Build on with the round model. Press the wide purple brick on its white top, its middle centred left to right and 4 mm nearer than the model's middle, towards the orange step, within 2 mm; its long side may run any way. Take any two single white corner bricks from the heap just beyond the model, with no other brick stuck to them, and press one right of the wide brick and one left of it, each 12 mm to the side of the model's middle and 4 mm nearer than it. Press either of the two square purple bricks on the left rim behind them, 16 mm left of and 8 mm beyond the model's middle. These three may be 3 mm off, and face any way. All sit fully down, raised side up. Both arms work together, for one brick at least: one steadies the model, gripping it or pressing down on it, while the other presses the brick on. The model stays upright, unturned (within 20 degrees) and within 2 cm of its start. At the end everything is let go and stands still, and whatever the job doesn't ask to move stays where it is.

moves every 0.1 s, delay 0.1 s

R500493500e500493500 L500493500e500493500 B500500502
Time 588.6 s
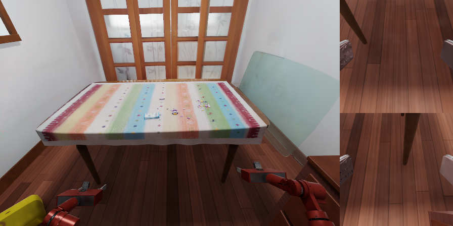C532 R599676378500568573600501500094e603635255 L393689363497567574600502502094e391638238 E500534

R499487499e499486500 L498482504e499486502
R499483499e499482500 L498478504e499482502
R499482500e500482500 L499479502e499482501
R499483500e500482500 L499479502e499482501
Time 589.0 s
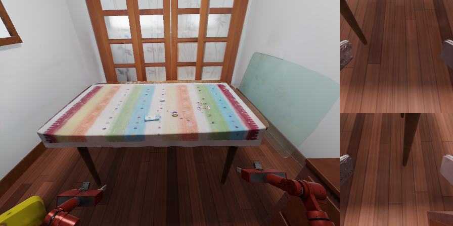C533 R602676377500568573600501499094e605636254 L396690363498567574600502501094e394639238 E500534

R499483500e500482500 L499479502e499481501
R499482500e500481500 L498480502e499481501
R500482500e500482500 L498480502e499481501
R500482499e499482500 L499480502e499482501
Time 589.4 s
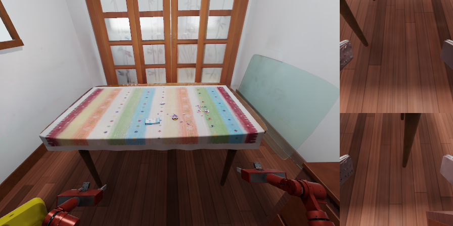C533 R602675380500568573600501500094e607636257 L397688364497567575600502502094e395639239 E500534

R499488499e499488500 L500486502e500488501
R499495500e500495500 L500493501e500495501
Re500498500 L499498501e500498500
Re499498500 L499498501e499498501
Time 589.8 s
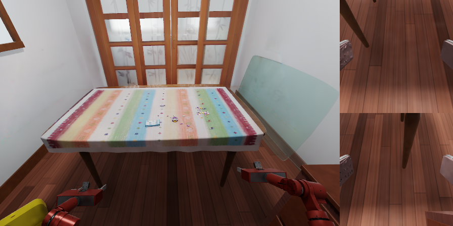C533 R599676382499568573600501501094e604637259 L393689365497567575600502503094e392640240 E500534

Re499498499 L499498501e499498501
Re500498500 L499498502e500498501
L500498501
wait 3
R485486489497500500500 L526487497501508500500
R470472479493500500500 L552474493501516500500
R464468476492500500500 L560467493501518499500
R465468476493500500500 L559466494502517499500
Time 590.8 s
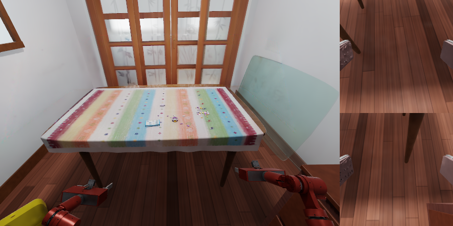C533 R590668375499574567600501500094e599637261 L410680364510565575599502485094e390639241 E500534

R466468476493500500500 L560467494502518499500
R466468476492500500500 L560468494501518499500
R466468476492499500500 L559467493501518499500
R466467476493499500500 L560467493501518499500
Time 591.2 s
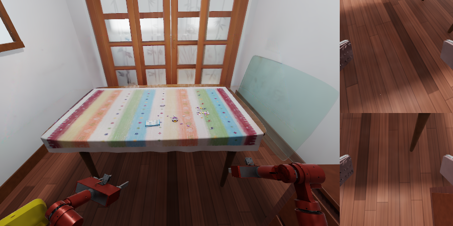C533 R576655364499581558600501500094e589634269 L436666361531563571591501459094e388639247 E500534

R466467476493500500500 L560467493501517498500
R465467476492500500500 L561466493502517498500
R465467475492500500500 L561467493502518498500e503490540
R465467476493500499500 L560468494501518499500e504487545
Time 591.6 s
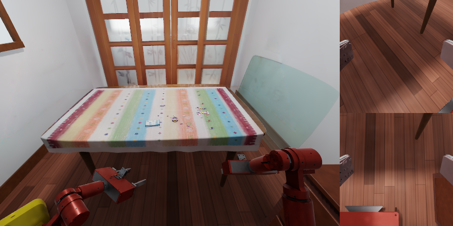C533 R561642353500588548600501500094e578627280 L462653358551561561577500437094e390636261 E500534

R465468476493499499500 L559467494501518499500
R466468476492499500500e480472529 L560466493501518498500
R472473480492500500500e485472527 L552470494501518498500
R478478484493499499500 L545473495501518498500
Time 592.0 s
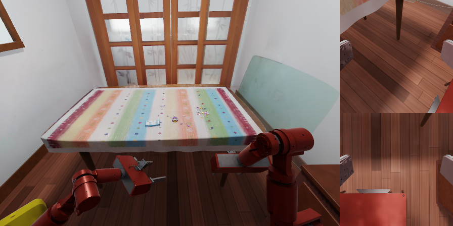C533 R548629343500593538600500500094e568618290 L486640355566559546558499418094e393630277 E500534

R487488492496500500500 L524484498500510499500
R496495499 L506494500
hold
hold
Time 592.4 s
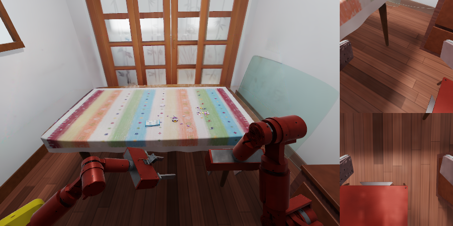C533 R545626341500594534600500501094e565614294 L492636355571558540550499413094e395626285 E500534

hold
B505501500
B510503500
B514504500
B518505500
B518506500
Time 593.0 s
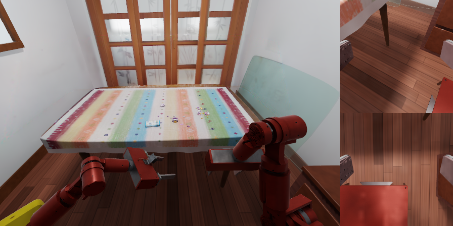C534 R547631337500594534600500500094e567619289 L494641351571558540550499413094e397631281 E500534

B519506500
B518506500
B518506500
B518506500
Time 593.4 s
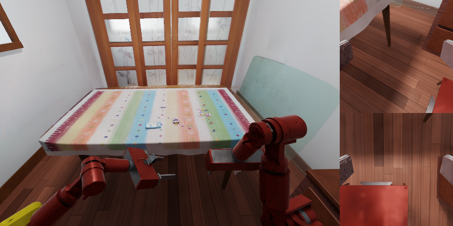C533 R550629335500594534600500499094e570616287 L498638349571558539549499413094e400629281 E500534

B518506500
B519506500
B519506500
B519505500
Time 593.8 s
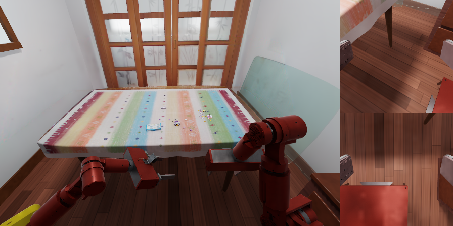C533 R548628340500594534600500500094e568616292 L495638353571558540550499413094e398628284 E500534

B518505500
B518505500
B518506500
B518506500
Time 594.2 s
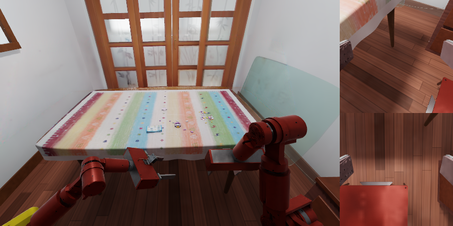C533 R549628341500594534600500501094e570615293 L496637354570558541551499414094e400628283 E500534

B518506500
B518506500
B518506500
B519506500
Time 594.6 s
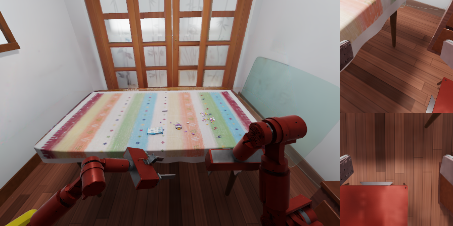C533 R548628339500594534600500499094e568616291 L496638353571558539549499413094e398628285 E500534

B519506500
B519506500
B518506500
B518506500
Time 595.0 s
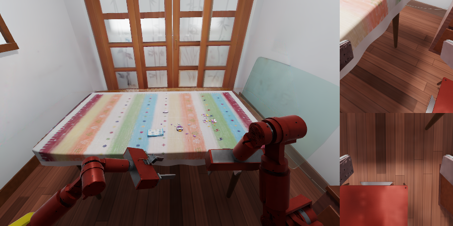C533 R547627340500594534600500500094e567614293 L494637354571558540550499413094e397627284 E500534

B518506500
B518506500
B518506500
B518506500
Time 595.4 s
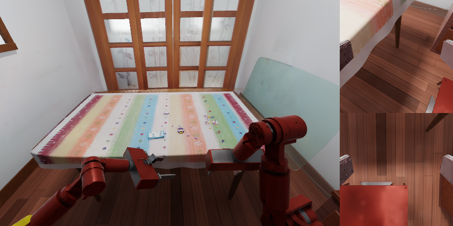C532 R548627339500594534600500500094e568614292 L496636353571558540549499413094e398627284 E500534

B518505500
B519505500
B519505500
B519506500
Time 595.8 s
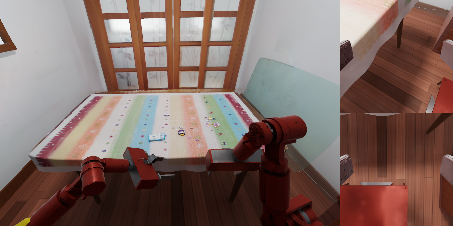C534 R549630334500594534600500500094e568617286 L496639348571558540549499413094e398630279 E500534

B518506500
B518506500
B518506500
B518506500
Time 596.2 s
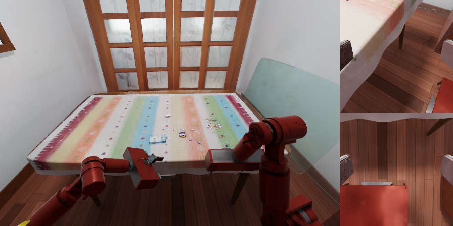C533 R546624338500594534600500501094e567612291 L494634352571558540550499413094e397624282 E500534

B518506500
B518506500
B518506500
B519506500
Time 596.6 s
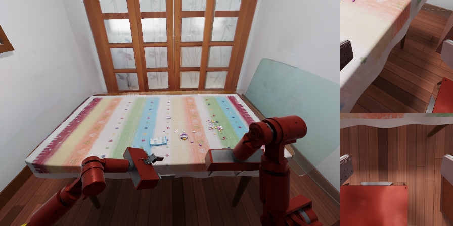C533 R550631337500594534600500501094e571618290 L498640351571558541550499414094e401631281 E500534

B519506500
B519506500
B518506500
B518506500
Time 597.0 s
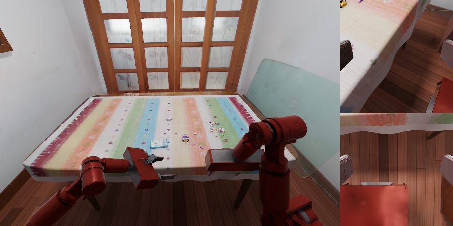C533 R549624341500594534600500500094e569611293 L497634355571558540550499413094e399624285 E500534

B518506500
B518506500
B519506500
B518505500
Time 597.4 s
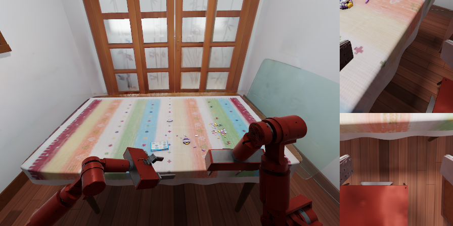C533 R547626339500594534600500499094e567613291 L495635353571558539549499413094e397626285 E500534

B518505500
B518505500
B518506500
B519506500
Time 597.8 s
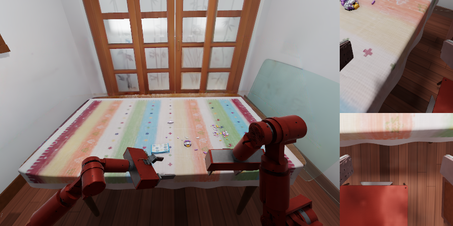C533 R547628339500594534600500499094e567615292 L495638354571558539549499413094e397628285 E500534

B519506500
B519506500
B518506500
B518506500
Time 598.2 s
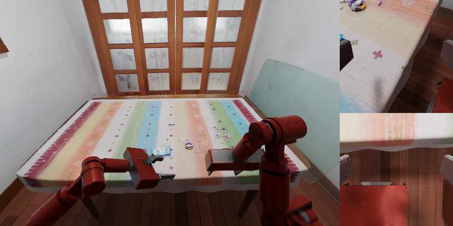C533 R548625337500594534600500499094e568612290 L496635352571558539549499413094e398625283 E500534

B518506500
B518506500
B518506500
B518506500
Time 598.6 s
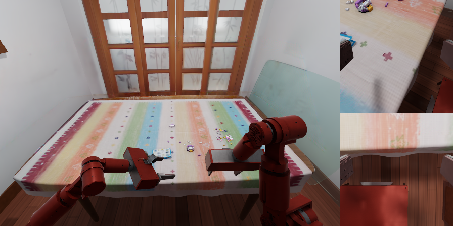C533 R548625339501594534600500499094e567612291 L495634353571558539549499413094e397624285 E500534

B518506500
B519506500
B519506500
B519506500
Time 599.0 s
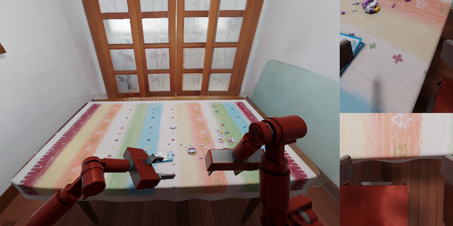C532 R544620340500594534600500500094e564607293 L492629354571558540550499413094e394620285 E500534

B518506500
B518505500
B518505500
B518505500
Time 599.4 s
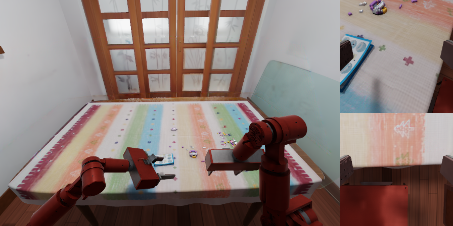C532 R547624341501594534600500499094e567611293 L495633355572558539548499412094e397624288 E500534

B518506500
B518506500
B518506500
B519506500
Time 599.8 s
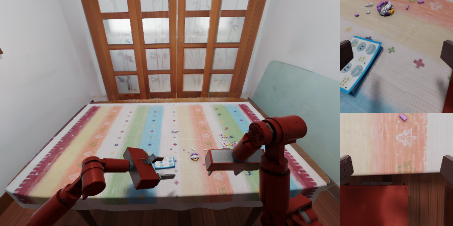C533 R547627339501594534600500498094e566615292 L495637354572558539548499412094e396627287 E500534

B519506500
B519506500
B518506500
B518506500
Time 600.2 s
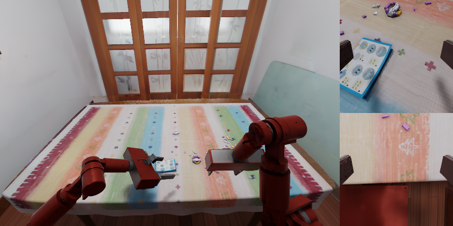C532 R548626341500594534600500501094e569613294 L496636355571558540550499413094e399626285 E500534

B518506500
B518506500
B519506500
B518506500
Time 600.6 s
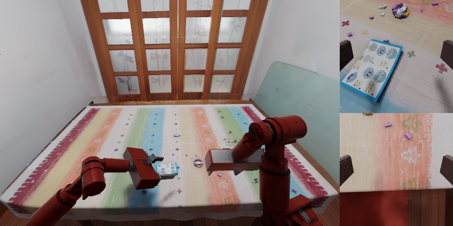C533 R546627336501594534600500499094e566614288 L494636351571558539548499412094e396627282 E500534

B518506500
B518506500
B518505500
B519505500
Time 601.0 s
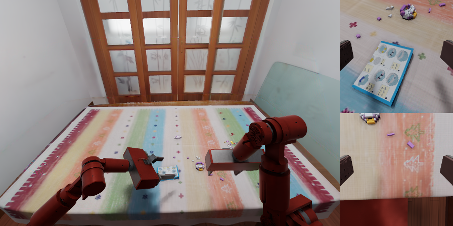C533 R546627339500594534600500500094e566615291 L494637353571558540549499413094e396627284 E500534

B519505500
B519506500
B518506500
B518506500
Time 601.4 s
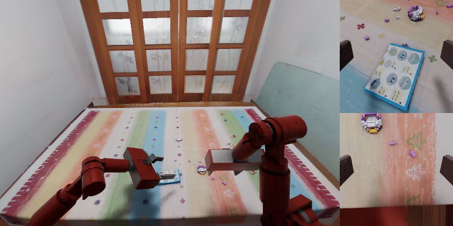C534 R547629339500594534600500501094e568616292 L495638353571558540550499413094e398629283 E500534

B518506500
B518506500
B518506500
B518506500
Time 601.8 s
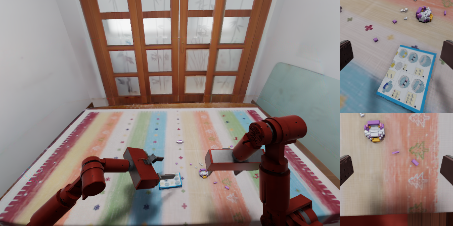C533 R549629335500594534600500500094e570617287 L497639348571558540550499413094e400629279 E500534

B518506500
B519506500
B519506500
B519506500
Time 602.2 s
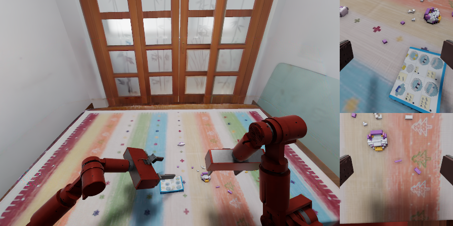C533 R549625340500594534600500500094e569612292 L497634354571558540549499413094e399625285 E500534

B518506500
B518506500
B518506500
B518505500
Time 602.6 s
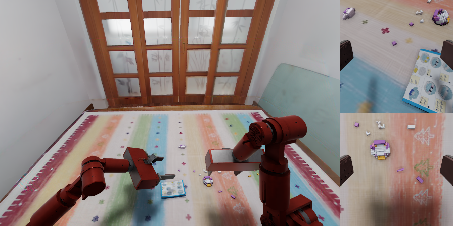C533 R547627338500594534600500500094e567614290 L494636352571558540549499413094e397626283 E500534

B518505500
B518505500
B518506500
B519506500
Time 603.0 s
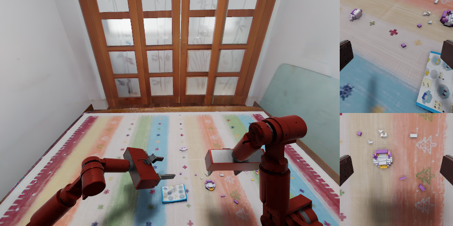C532 R548629340501594534600500498094e568616292 L496639355572558539548499412094e398629287 E500534

B519506500
B519506500
B514505500
B509503500
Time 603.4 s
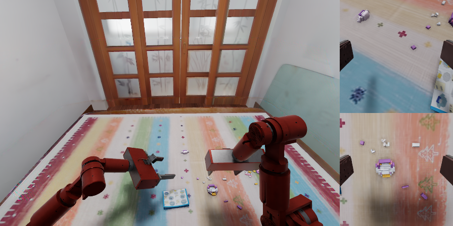C532 R547624340500594534600500499094e567611291 L494634354571558539549499413094e397624285 E500534

hold
hold
hold
E357572
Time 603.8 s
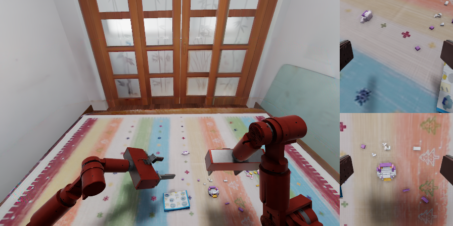C532 R547624339500594534600500499094e567611291 L495634353571558539549499413094e397624284 E493537

E357572
E399530
E469502
hold
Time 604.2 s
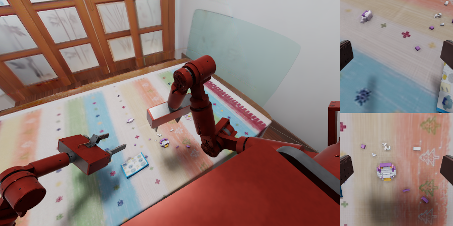C547 R494623347484594530588500547094e534610315 L441632335544558569585499447094e388623228 E472548

hold
R487511501496481497460
R474522502492463494460
R470526501492460492460
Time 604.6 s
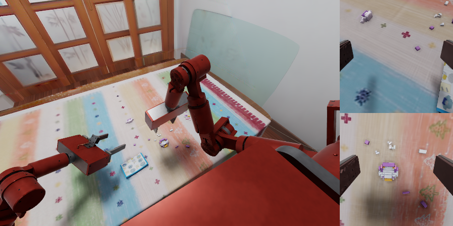C547 R488627347482596520572499570060e534608317 L441632335544558569585499447094e388623227 E472548

R471526500493460491460
R472525499495459490466e497481521
R473523499496459489484e492475520
R481519500498459488494
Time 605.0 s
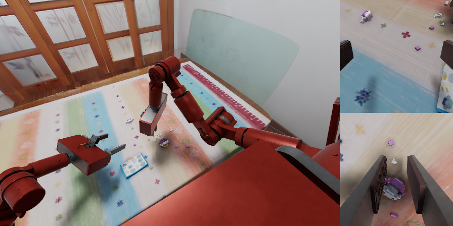C547 R476639347490600502518500598018e533602323 L441632334544558569585499447094e388623227 E472548

R487516500500459489500
R496512501501477494500
R502510501501495498500
R503508501
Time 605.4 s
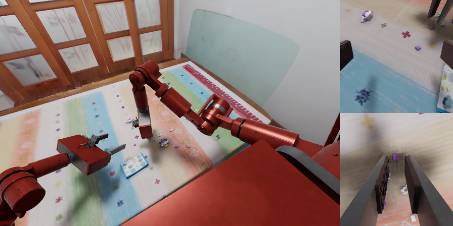C547 R473644347500600501482499598016e529596326 L440632334544558569585499447094e388623227 E472548

R502506500
R501503500
hold
hold
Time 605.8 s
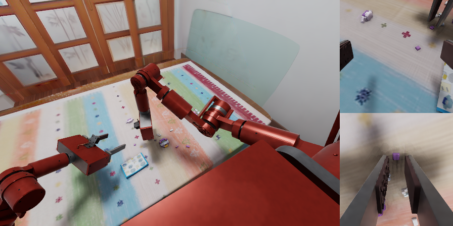C547 R474646347500600501482499598016e530598326 L441632334544558569585499447094e388623227 E472548

hold
R501502499499501501500
R501504498
R501503499
hold
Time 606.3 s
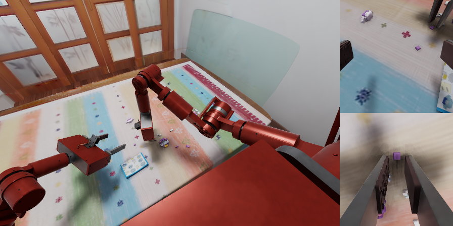C547 R474647347500600500482500598016e531599326 L441632334544558569585499447094e388623227 E472548

hold
hold
R500500500500501500492
R500500500500501500492
hold
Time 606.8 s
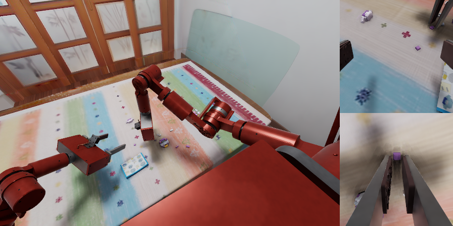C547 R474647347500600500483500599008e531599326 L441632334544558569585499447094e388623227 E472548

hold
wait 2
R501504500
R503508500500500499500
R502506500
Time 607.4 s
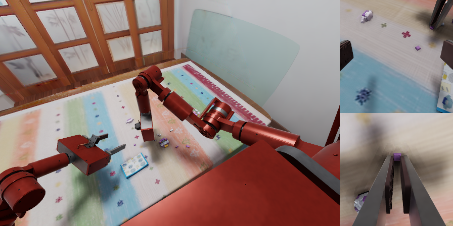C547 R474649347500600500483500599007e531599325 L441632334544558569585499447094e388623227 E472548

hold
R500500501500500500493
R500500501500500500493
hold
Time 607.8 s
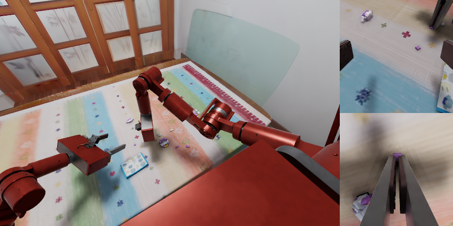C547 R474649347500600500483500599003e531599325 L441632334544558569585499447094e388623227 E472548

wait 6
R499489499
R497478498
R504477495500517501498
R512481491500534500498
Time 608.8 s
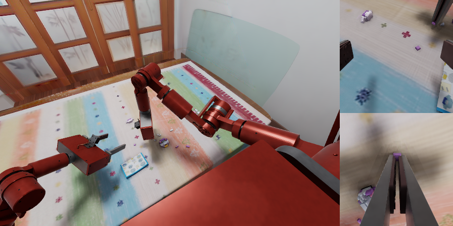C547 R475642346499600501494499600003e530598325 L440632334543558569585499447094e388623227 E472548

R517488489500538499498
R518490487500538500498
R517495488499538500498
R515498490500539500498
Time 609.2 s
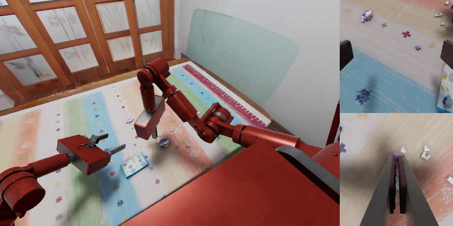C547 R482638342500600500550500586003e530602321 L440632334544558569585499447094e388623227 E472548

R512501491500539500498
R510504493500538500498
R506507497500521500498e506507497
R503509500500504500498e509506505
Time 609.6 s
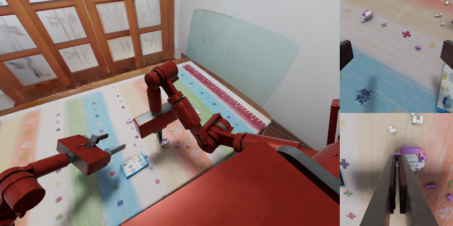C547 R486640338500600500585500553003e531606316 L440632334544558569585499447094e388623227 E472548

R503508501
R502505500
R501503500
hold
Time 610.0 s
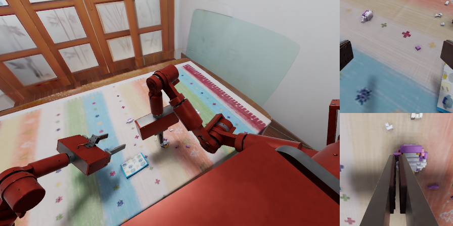C547 R487642339500600500585500553003e533608317 L440632334544558569585499447094e388623227 E472548

hold
hold
R501503498
R501506497
R501505498
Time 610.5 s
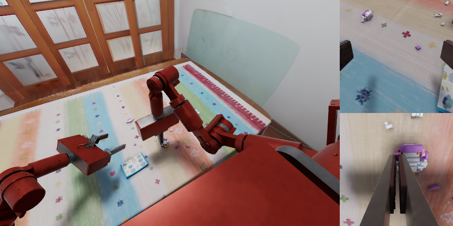C547 R487644338500600500584500554003e533609316 L440632334544558569585499447094e388623227 E472548

hold
hold
hold
R500502501
R501505501
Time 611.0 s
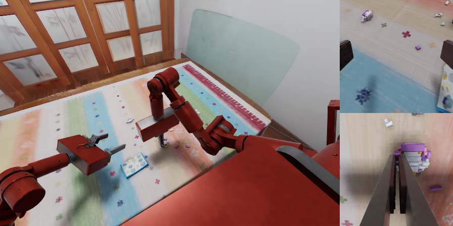C547 R487644338500600500585500553003e534609316 L440632334544558569585499447094e388622227 E472548

R501504500
hold
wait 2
R503501498
R505501497
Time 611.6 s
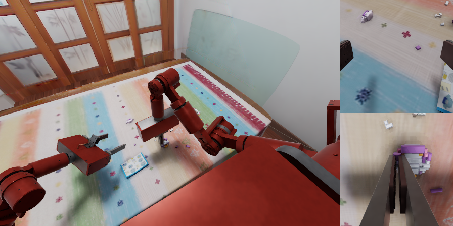C547 R487645338499600501585501553003e534610316 L440632334544558569585499447094e388623227 E472548

R503501498
hold
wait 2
R499495500
R496491501
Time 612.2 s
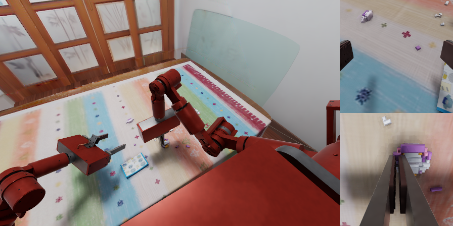C547 R488645338500600500585500553003e535610316 L440632334544558569585499447094e388623227 E472548

R497494500
R499498500
hold
hold
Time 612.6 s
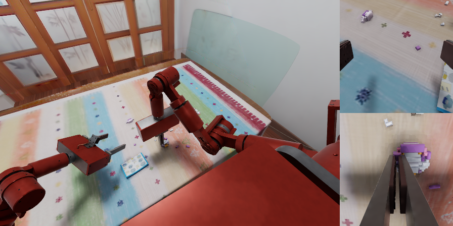C547 R488643338500600501584500554003e534609316 L440632334544558569585499447094e388622227 E472548

R501503500
R501507501
R501505501500499500514
R501501500500499500508
hold
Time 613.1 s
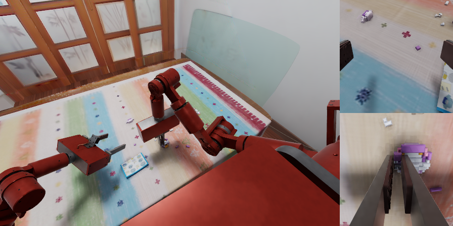C547 R488645338500600500584500554013e534610316 L440632334544558569585499447094e388622227 E472548

hold
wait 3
R499497500
R498494499
R498491499
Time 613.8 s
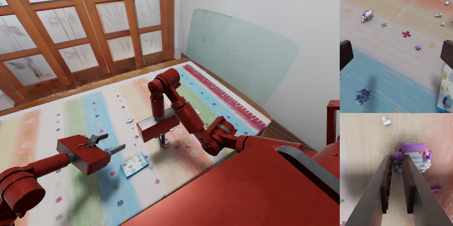C547 R488644338500600500584500554011e534609317 L440632334544558569585499447094e388622227 E472548

R499490500e501494511
R489492510500490500504e499486519
R480494520500480500500
R481499519501477500500
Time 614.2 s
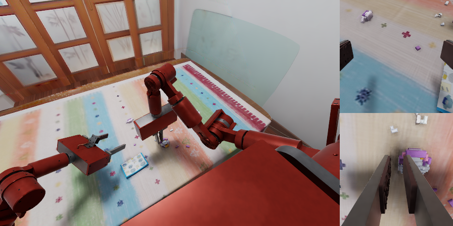C547 R483641341500600500575500566014e533605321 L440632334544558569585499447094e388622227 E472548

R487505514501477500500
R495509506500488500500
R500510500
R502508498
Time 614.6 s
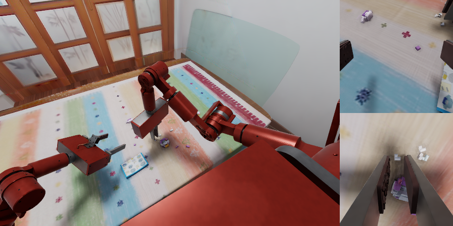C547 R480644345500600501561500579014e533602324 L440632334544558569585499447094e388622227 E472548

R502505499
R501502500
hold
hold
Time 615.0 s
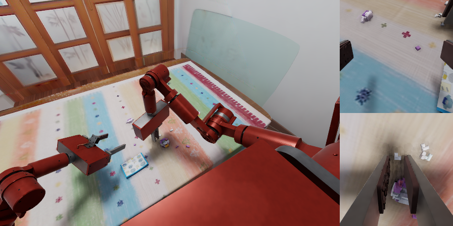C547 R481646345500600500561500579014e534604324 L440632334544558569585499447094e388622227 E472548

hold
R501504500
R502507499
R501505499
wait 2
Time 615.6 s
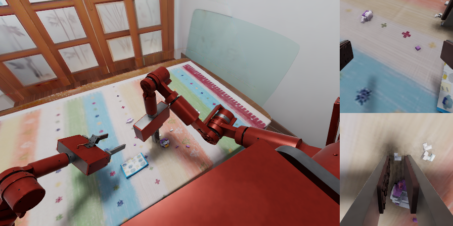C547 R481647344500600500561500579014e534605323 L440632334544558569585499447094e388622227 E472548

hold
R500499500500500500493
R500499500500500500493
hold
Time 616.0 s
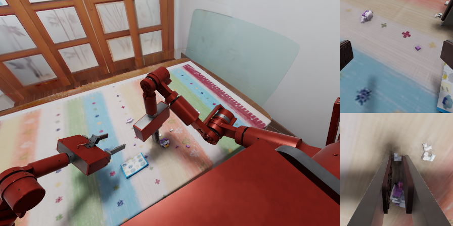C547 R481647344500600500561500579007e534605323 L440632334544558569585499447094e388622227 E472548

hold
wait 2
R501503499
R502506499
R501504500
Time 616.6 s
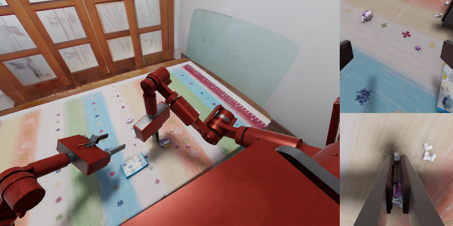C547 R481649344500600500561500579006e535605323 L440632334544558569585499447094e388622227 E472548

hold
R500500500500499500494
R500500500500499500494
hold
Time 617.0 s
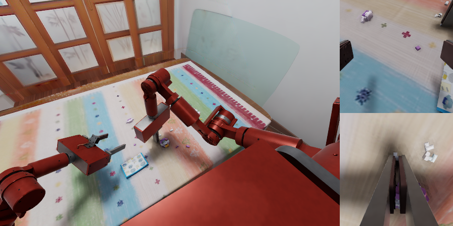C547 R481649344500600500560500580003e535605323 L440632334544558569585499447094e388622227 E472548

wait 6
R500489499
R499479499
R508475491500511500498
R519474482499521500498
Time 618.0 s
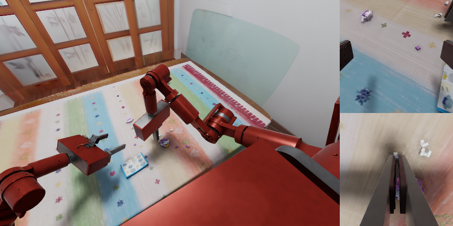C547 R483642343500600501566499576003e534605323 L440632334543558569585499447094e388622227 E472548

R520487482499522500498
R517499485500522500498
R511506491500512500498
R505509498
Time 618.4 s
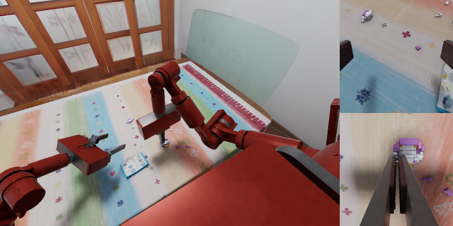C547 R490640337500600500584500555003e535608320 L440632334544558569585499447094e388622227 E472548

R502508500
R501506500e507502505
R501503500e505500506
hold
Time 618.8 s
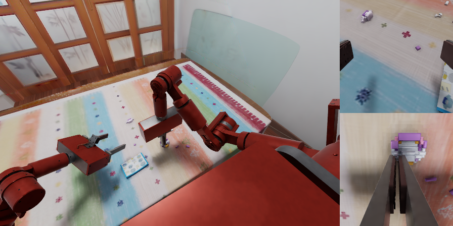C547 R490643337500600500584500555003e537610320 L440632334544558569585499447094e388622227 E472548

hold
hold
R500503499
R501506498501500499498
R501504499
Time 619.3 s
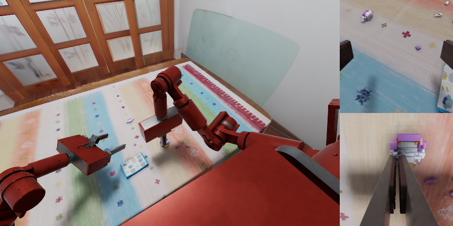C547 R491644337500600500584500555003e537610320 L440632334544558569585499447094e388622227 E472548

hold
hold
hold
R500503498500499501498
R501506497
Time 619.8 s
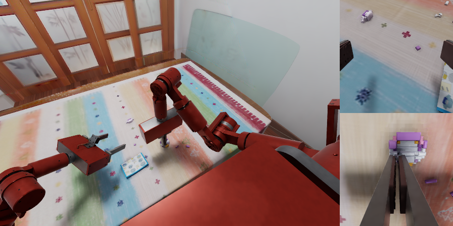C547 R490644336500600501583500555003e538611319 L440632334543558569585499447094e388622227 E472548

R501504498
hold
hold
hold
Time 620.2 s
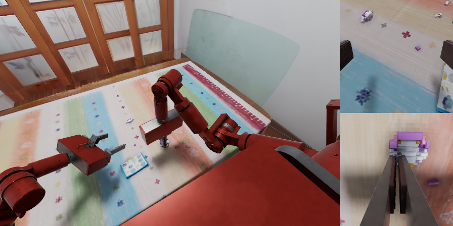C547 R490645336499600501583500555003e538611319 L440632334543558569585499447094e388622227 E472548

R499496499
R499491499499500500498
R500493500
R500498500
hold
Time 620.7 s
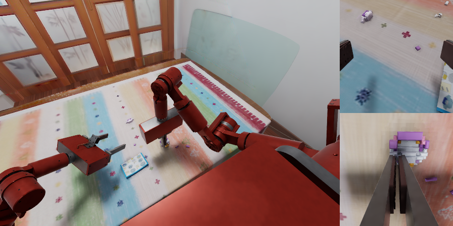C547 R491643336500600501583500555003e538611319 L440632334543558569585499447094e388623227 E472548

hold
R500503501 L510502499501502500462
R501507502500500499498 L520503498501505499462
R501505500500500499514 L523504498501506499477
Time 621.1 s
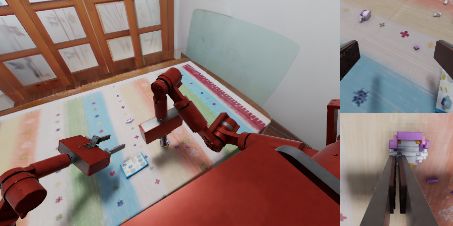C547 R491645336500600500583500555003e538611319 L444633334546558568583499445061e389623227 E472548

R501502500500500500508 L522503500502505499495
R499497500 L522502500502505499500
R498494499 L523502499501506499500
R499491499e500494508 L523501500501506499500
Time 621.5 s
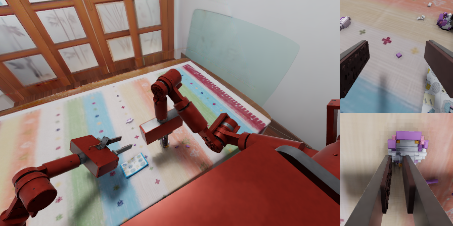C547 R491644336500600500583500556011e538610320 L453635334552556565578499438058e391623228 E472548

R499490499e501494509 L522500501502505499500
R498492510500482500504 L521500500502505499500
R496495520500465500500 L522502500501506499500
R495497524500461500500 L522503500501506499500
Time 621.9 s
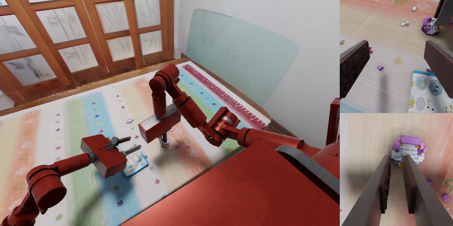C547 R489641339500600500566500575014e539606326 L463636334558553562573499432058e394623230 E472548

R494498524500460500500 L522502500501505498500e513502504
R495499523500460500500 L522502500501505498500e514502504
R495500521500461500500 L523502500501505499500
R496501518500461500500 L521503500501505499500
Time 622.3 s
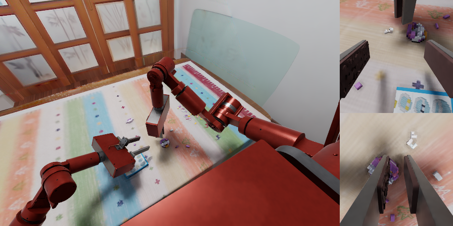C547 R487641349500600500510500599014e541600334 L472636334563551558568499426058e398623232 E472548

R496501516501460500500 L520502501501506499500
R498502512500460500500e501496504 L517502501501506499500
R499504509500460500500e501499501 L515501501501505498500
R501508504500478500500 L512502501501505498500
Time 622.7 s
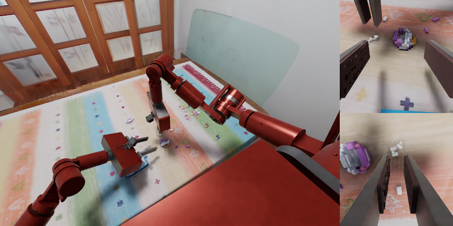C547 R486642354500600501451500587014e542597338 L479638334569549553561499421058e399622235 E472548

R502510500500496500500 L510502501501506499500
R502508499 L508501502501505499500
R502506499e498508492 L506501504501505498500e502496506
R501503500e497506493 L503500502500503499500
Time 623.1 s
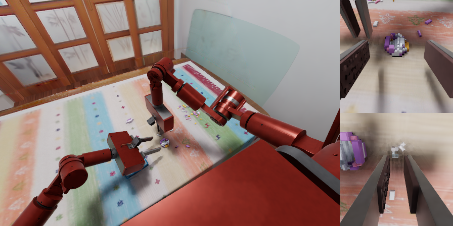C547 R487646355500600501448499585014e543599337 L483639334574547548554500416058e399620237 E472548

hold
hold
hold
hold
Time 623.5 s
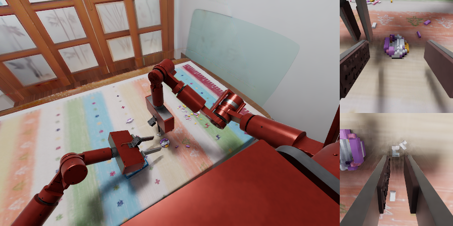C547 R487646354500600501448500585014e543600336 L483639335575547548554499416058e400620238 E472548

R500502500
R500505500
R500504500
hold
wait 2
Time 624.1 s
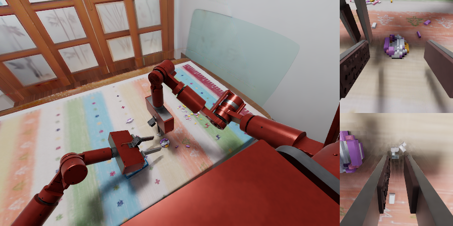C547 R487647354500600501448499585014e543601336 L483639335575547547554499416058e400620238 E472548

R500500500500499500493
R500500500500499500493
hold
hold
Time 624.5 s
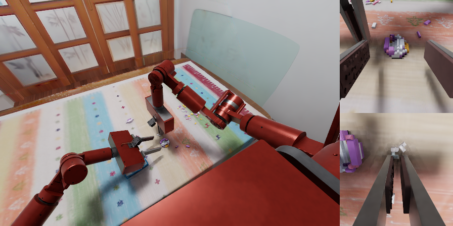C547 R487647354500600501447499585006e543601335 L483639335575547547554499416058e400620238 E472548

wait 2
R501503500
R503507499
R502505499
hold
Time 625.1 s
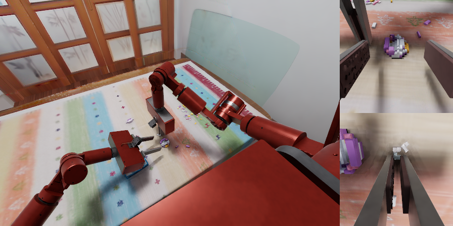C547 R487649354500600500447500585006e544602335 L483639335575547547554499416058e400620238 E472548

R500500500500500500494
R500499500500500500494
hold
hold
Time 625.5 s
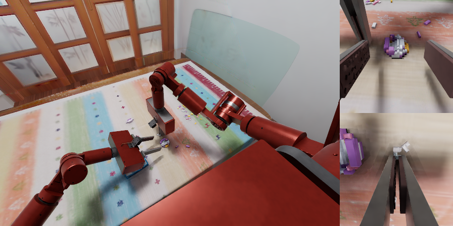C547 R487649354500600500447500585003e544601335 L483639335575547547554499416058e401620238 E472548

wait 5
R499489499 L508508504
R497479498 L515517508
R508475486 L516514509
R520475474 L514510509
R521487475500499501498e505515490 L512508508
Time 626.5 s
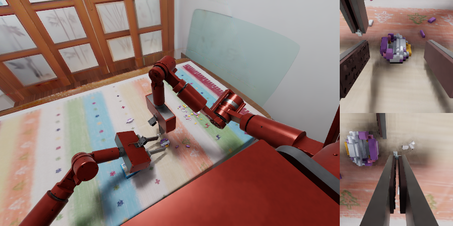C547 R491639348500600501447499585003e543601335 L489644338574547547554499416058e405619240 E472548

R517498479e505517487 L510507507
R510506488 L508505505500501499493
R504510497500499499498 L506503504500501499493
R502508500 L503501502500500500481
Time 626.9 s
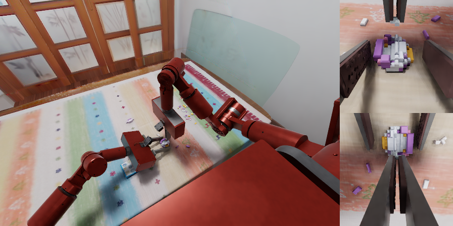C547 R496641343499600501446499584003e545606332 L493647340575547546553498415052e408618242 E472548

R501505499 L500500501501500500483
R501503500 L500500500501500500493
R501501500
Le496498502
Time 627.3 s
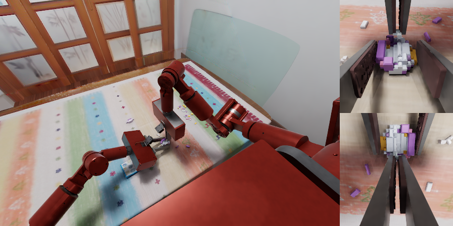C547 R496642343500600501446499584003e546607332 L493647341575546547553500415039e409618242 E472548

Le496498502
L499500500500500500506
hold
hold
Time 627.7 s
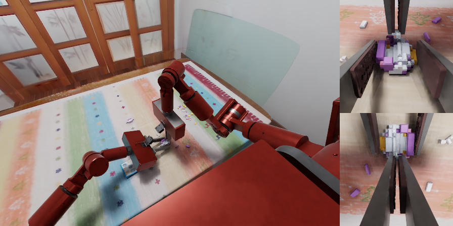C547 R496642343500600501446499584003e547608331 L493647341575546547553499415039e408618243 E472548

hold
R502503499
R504506498499501501498
R504504498
R502501499
hold
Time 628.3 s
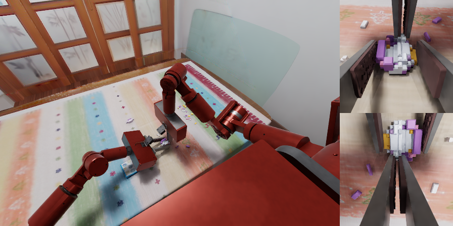C547 R497644342499600500446500584003e548609331 L493647341575546547553499415039e408618243 E472548

hold
R500502500
R500505501501499499498
R500504501
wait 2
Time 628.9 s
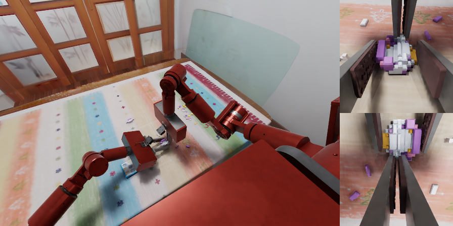C547 R497645342500600501446499584003e548609331 L493647341575546547554499416039e408618242 E472548

hold
R499500497
R497500494
R498500496
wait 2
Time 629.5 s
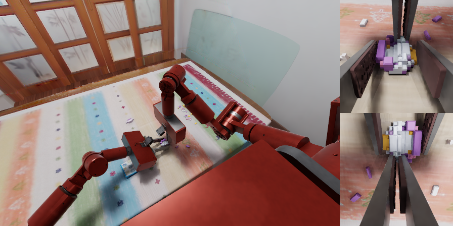C547 R497645342500600502446499584003e547609330 L493647340575546547553499415039e408618242 E472548

hold
L500500500500500500515
L500500500500500500515
L500500500499500500506
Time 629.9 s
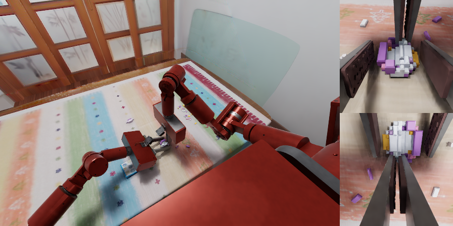C547 R496645341500600501446499584003e547609330 L493647341575546547553499415054e408618243 E472548

hold
hold
hold
R501495502
R501490504
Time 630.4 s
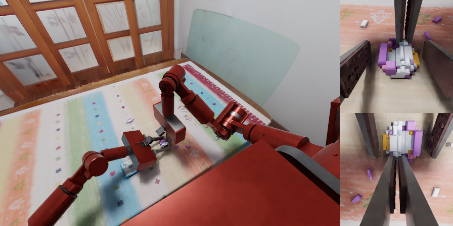C547 R497645341500600501446499584003e547609330 L493647341575546547553499415054e408617243 E472548

R501493503
R500497501
hold
hold
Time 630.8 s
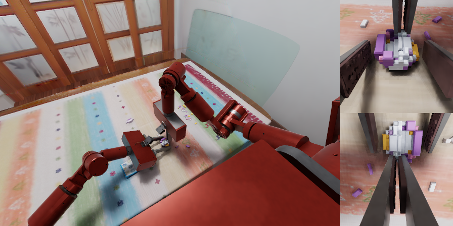C547 R497643342500600501446499584003e547608331 L493647341575546547553499415054e407618242 E472548

R501504500
R501508500
R501506500500500500514 L487495490
R500502500500500500508 L474490481499500501500
R499497500 L468489477
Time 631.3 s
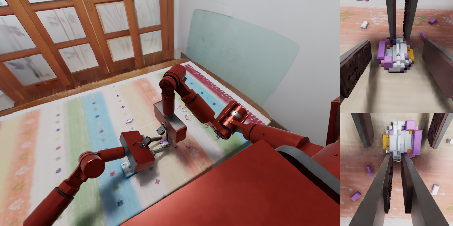C547 R497645342500600501446499584013e548609331 L488644337575547546553499415054e403619240 E472548

R498493499500500501500 L470487477
R498491499 L471487477
R499490499 L471488477e483509477
R500490500 L472489476e484509476
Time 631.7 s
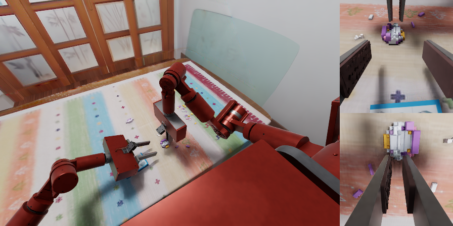C547 R497642341500600501446499584011e547608331 L476638327575547546553499415054e392621232 E472548

R500489500 L473489475
R499493500 L483494486
R499498500 L495499496
hold
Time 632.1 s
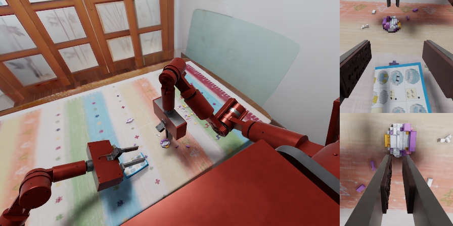C547 R497639342499600501446499584011e546606332 L468636321575547547554499416054e388623226 E472548

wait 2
B497497500
B494493500
B491490500
B489487500
B488486500
B488486500
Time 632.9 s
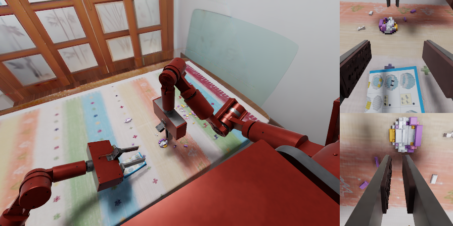C547 R497642343499600501445499584011e546609334 L468639323575547547554499416054e388626227 E472548

B487485500
B487485500
B490489500
B494493500
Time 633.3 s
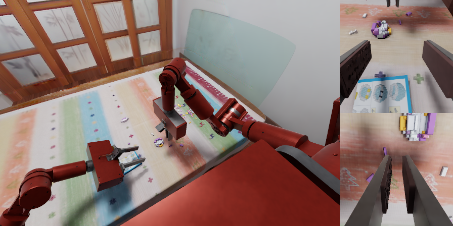C547 R497641342499600501445499584011e546608333 L469637321574547547554499416054e388625226 E472548

hold
hold
hold
R512502499500486500512
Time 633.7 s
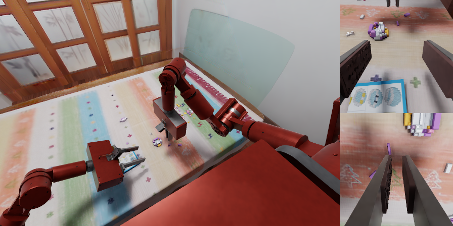C547 R492637344499600501445499584011e543605335 L464634323575547547554499416054e383621228 E472548

R524505498499471499512
R524506499500467499505
R519505499500468500500
R514505500500468500500
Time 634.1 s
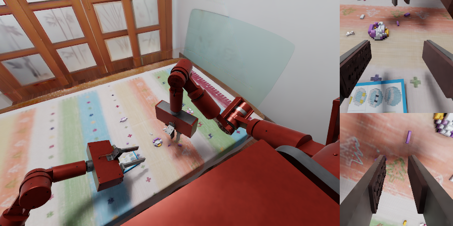C547 R501639343499600500414499550023e549606338 L464634323575547547554499416054e383621228 E472548

R510506500500468500500
R507508500500482500500
R505510500500496500500
R503509499
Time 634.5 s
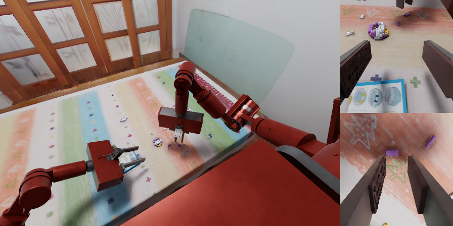C547 R504643342499600500403499524023e555607340 L464634323575547547554499416054e383621228 E472548

R502506499
R501502500
hold
hold
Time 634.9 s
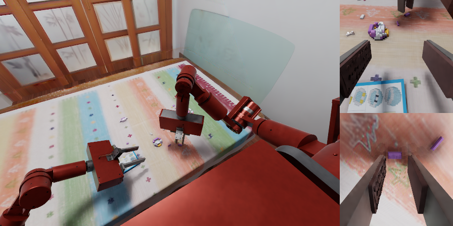C547 R504644342499600500403499524023e556608339 L464634323575547547554499416054e383621228 E472548

hold
R501504500
R501507499501500499500
R501505499
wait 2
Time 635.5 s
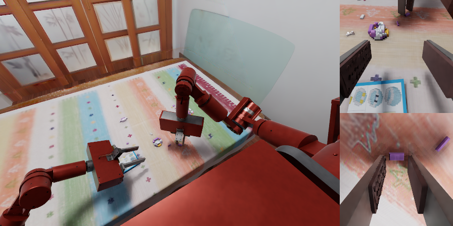C547 R505646342500600501403500524023e557609339 L464634323575547547554499416054e383621228 E472548

hold
R500499500500500500490
R500499500500500500490
hold
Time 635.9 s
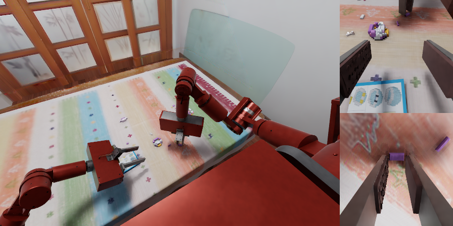C547 R505646342500600501403500524015e557609339 L464634323575547547554499416054e383621228 E472548

hold
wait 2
R501503500
R501507499
R501505499
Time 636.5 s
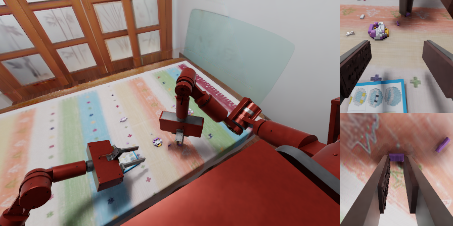C547 R505647342500600501403500524014e557609339 L464634323575547547554499416054e383621228 E472548

hold
R500500500500500500486
R500500500500500500486
R500500500500500500490
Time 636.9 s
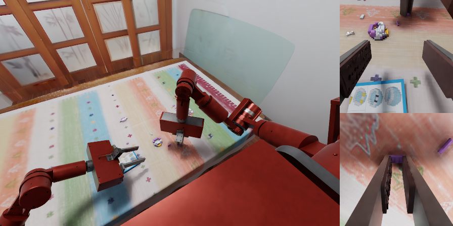C547 R505647342500600501403500524011e557609339 L464634323575547547554499416054e383621228 E472548

R500500500500500500490
R500500500500500500490
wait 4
R499489499
R498479498
R480476502500515501490
R463477505500529501490
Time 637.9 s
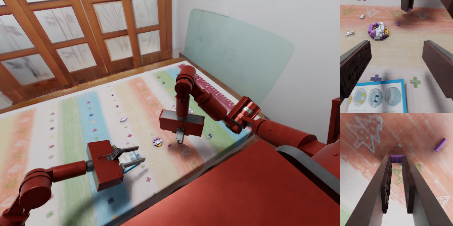C547 R502641342500600501406500534011e552606338 L464634323575547547554499416054e383621228 E472548

R452484504500532501490
R449490504500532501490
R459497502500532500490
R469501501500532500490
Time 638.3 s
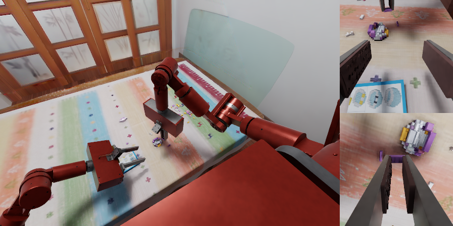C547 R483637344500600501433499575011e537601335 L464634323575547547554499416054e383621228 E472548

R486506500500517500490
R499510499500503500490
R503509499e501508493
R502506500e500506493
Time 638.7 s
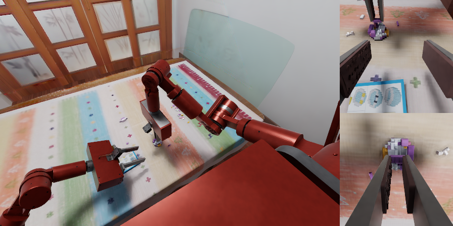C547 R480640344500600501446499584011e533600332 L464634323575547547554499416054e383621228 E471548

R501502499
hold
hold
hold
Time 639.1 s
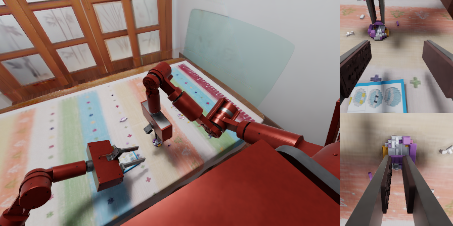C547 R480641344500600501446499584011e533602331 L464634323575547547554499416054e383621228 E471548

R499503499
R499506498
R499504498
hold
hold
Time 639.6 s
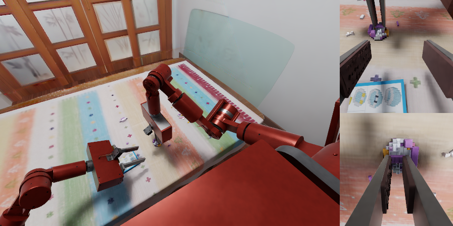C547 R480642343500600501446499584011e534602330 L464634323575547547554499416054e383621228 E471548

hold
R501500501
R502501502
R501501501
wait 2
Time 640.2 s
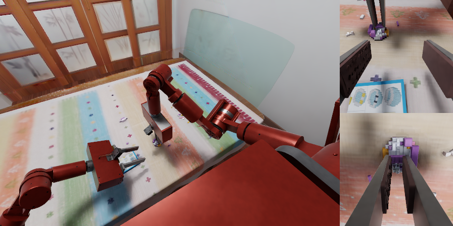C547 R480643344500600501446499584011e534603330 L464634323575547547554499416054e383621228 E471548

hold
R500500499
R500500497
R500500498
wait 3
R500502501
R501505501
R501503501
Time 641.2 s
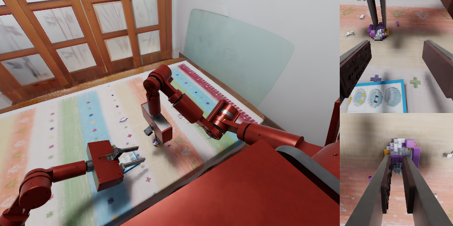C547 R480643343499600501446499584011e534603330 L464634323575547547554499416054e383621228 E471548

hold
hold
hold
hold
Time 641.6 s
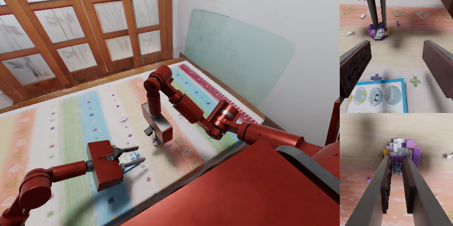C547 R480643343499600501446499584011e534603330 L464634323575547547554499416054e383621228 E471548

hold
R499496499
R499491499
R499494500
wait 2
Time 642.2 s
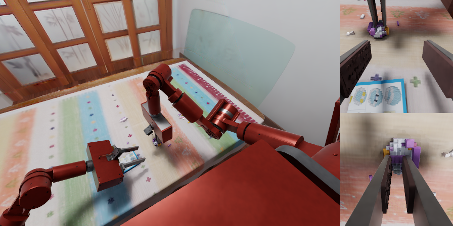C547 R480642343500600501445499584011e534603330 L464634323575547547554499416054e383621228 E471548

hold
R501503500
R501506501
R501504500500501500514
R500501500500501500507
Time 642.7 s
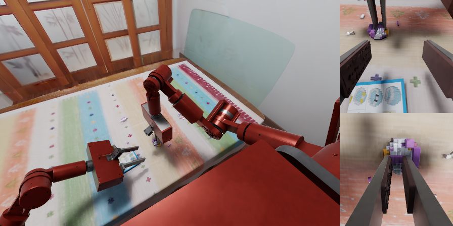C547 R480643343499600501446499584016e534603330 L464634323575547547554499416054e383621228 E471548

hold
hold
hold
hold
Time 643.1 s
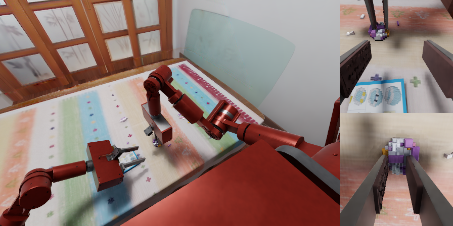C547 R480643343500600501446499584018e534603330 L464634323575547547554499416054e383621228 E471548

hold
R500498500
R500496499
R499493499
R499491500
R500486501500500500540
R500482501500500500540
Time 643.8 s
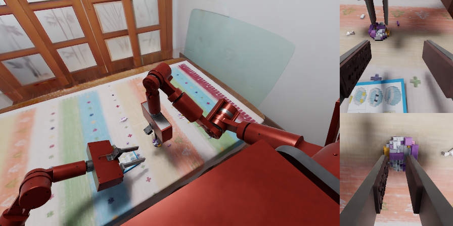C547 R480640343500600501446500584033e533601331 L464634323575547547554499416054e383621228 E471548

R499485503500500500527
R499489504500499500507
R500494502
R500498500
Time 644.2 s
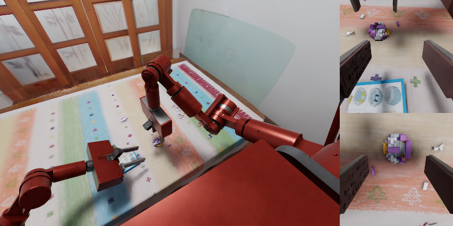C547 R480635345500600501446499584060e532598332 L464634323575547547554499416054e383621228 E471548

hold
hold
hold
hold
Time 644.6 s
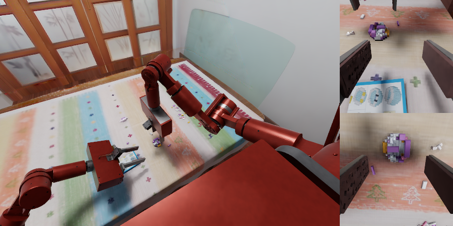C547 R480635345500600501446499584060e531598332 L464634323575547547554499416054e383621228 E471548

hold
hold
hold
hold
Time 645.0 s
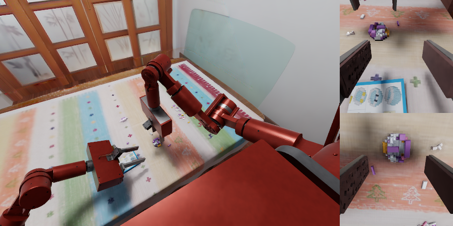C547 R480635345500600501446499584060e531598332 L464634323575547547554499416054e383621228 E471548

hold
hold
hold
hold
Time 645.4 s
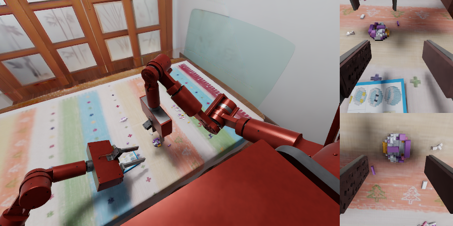C547 R480635345500600501446499584060e531598332 L464634323575547547554499416054e383621228 E471548

done
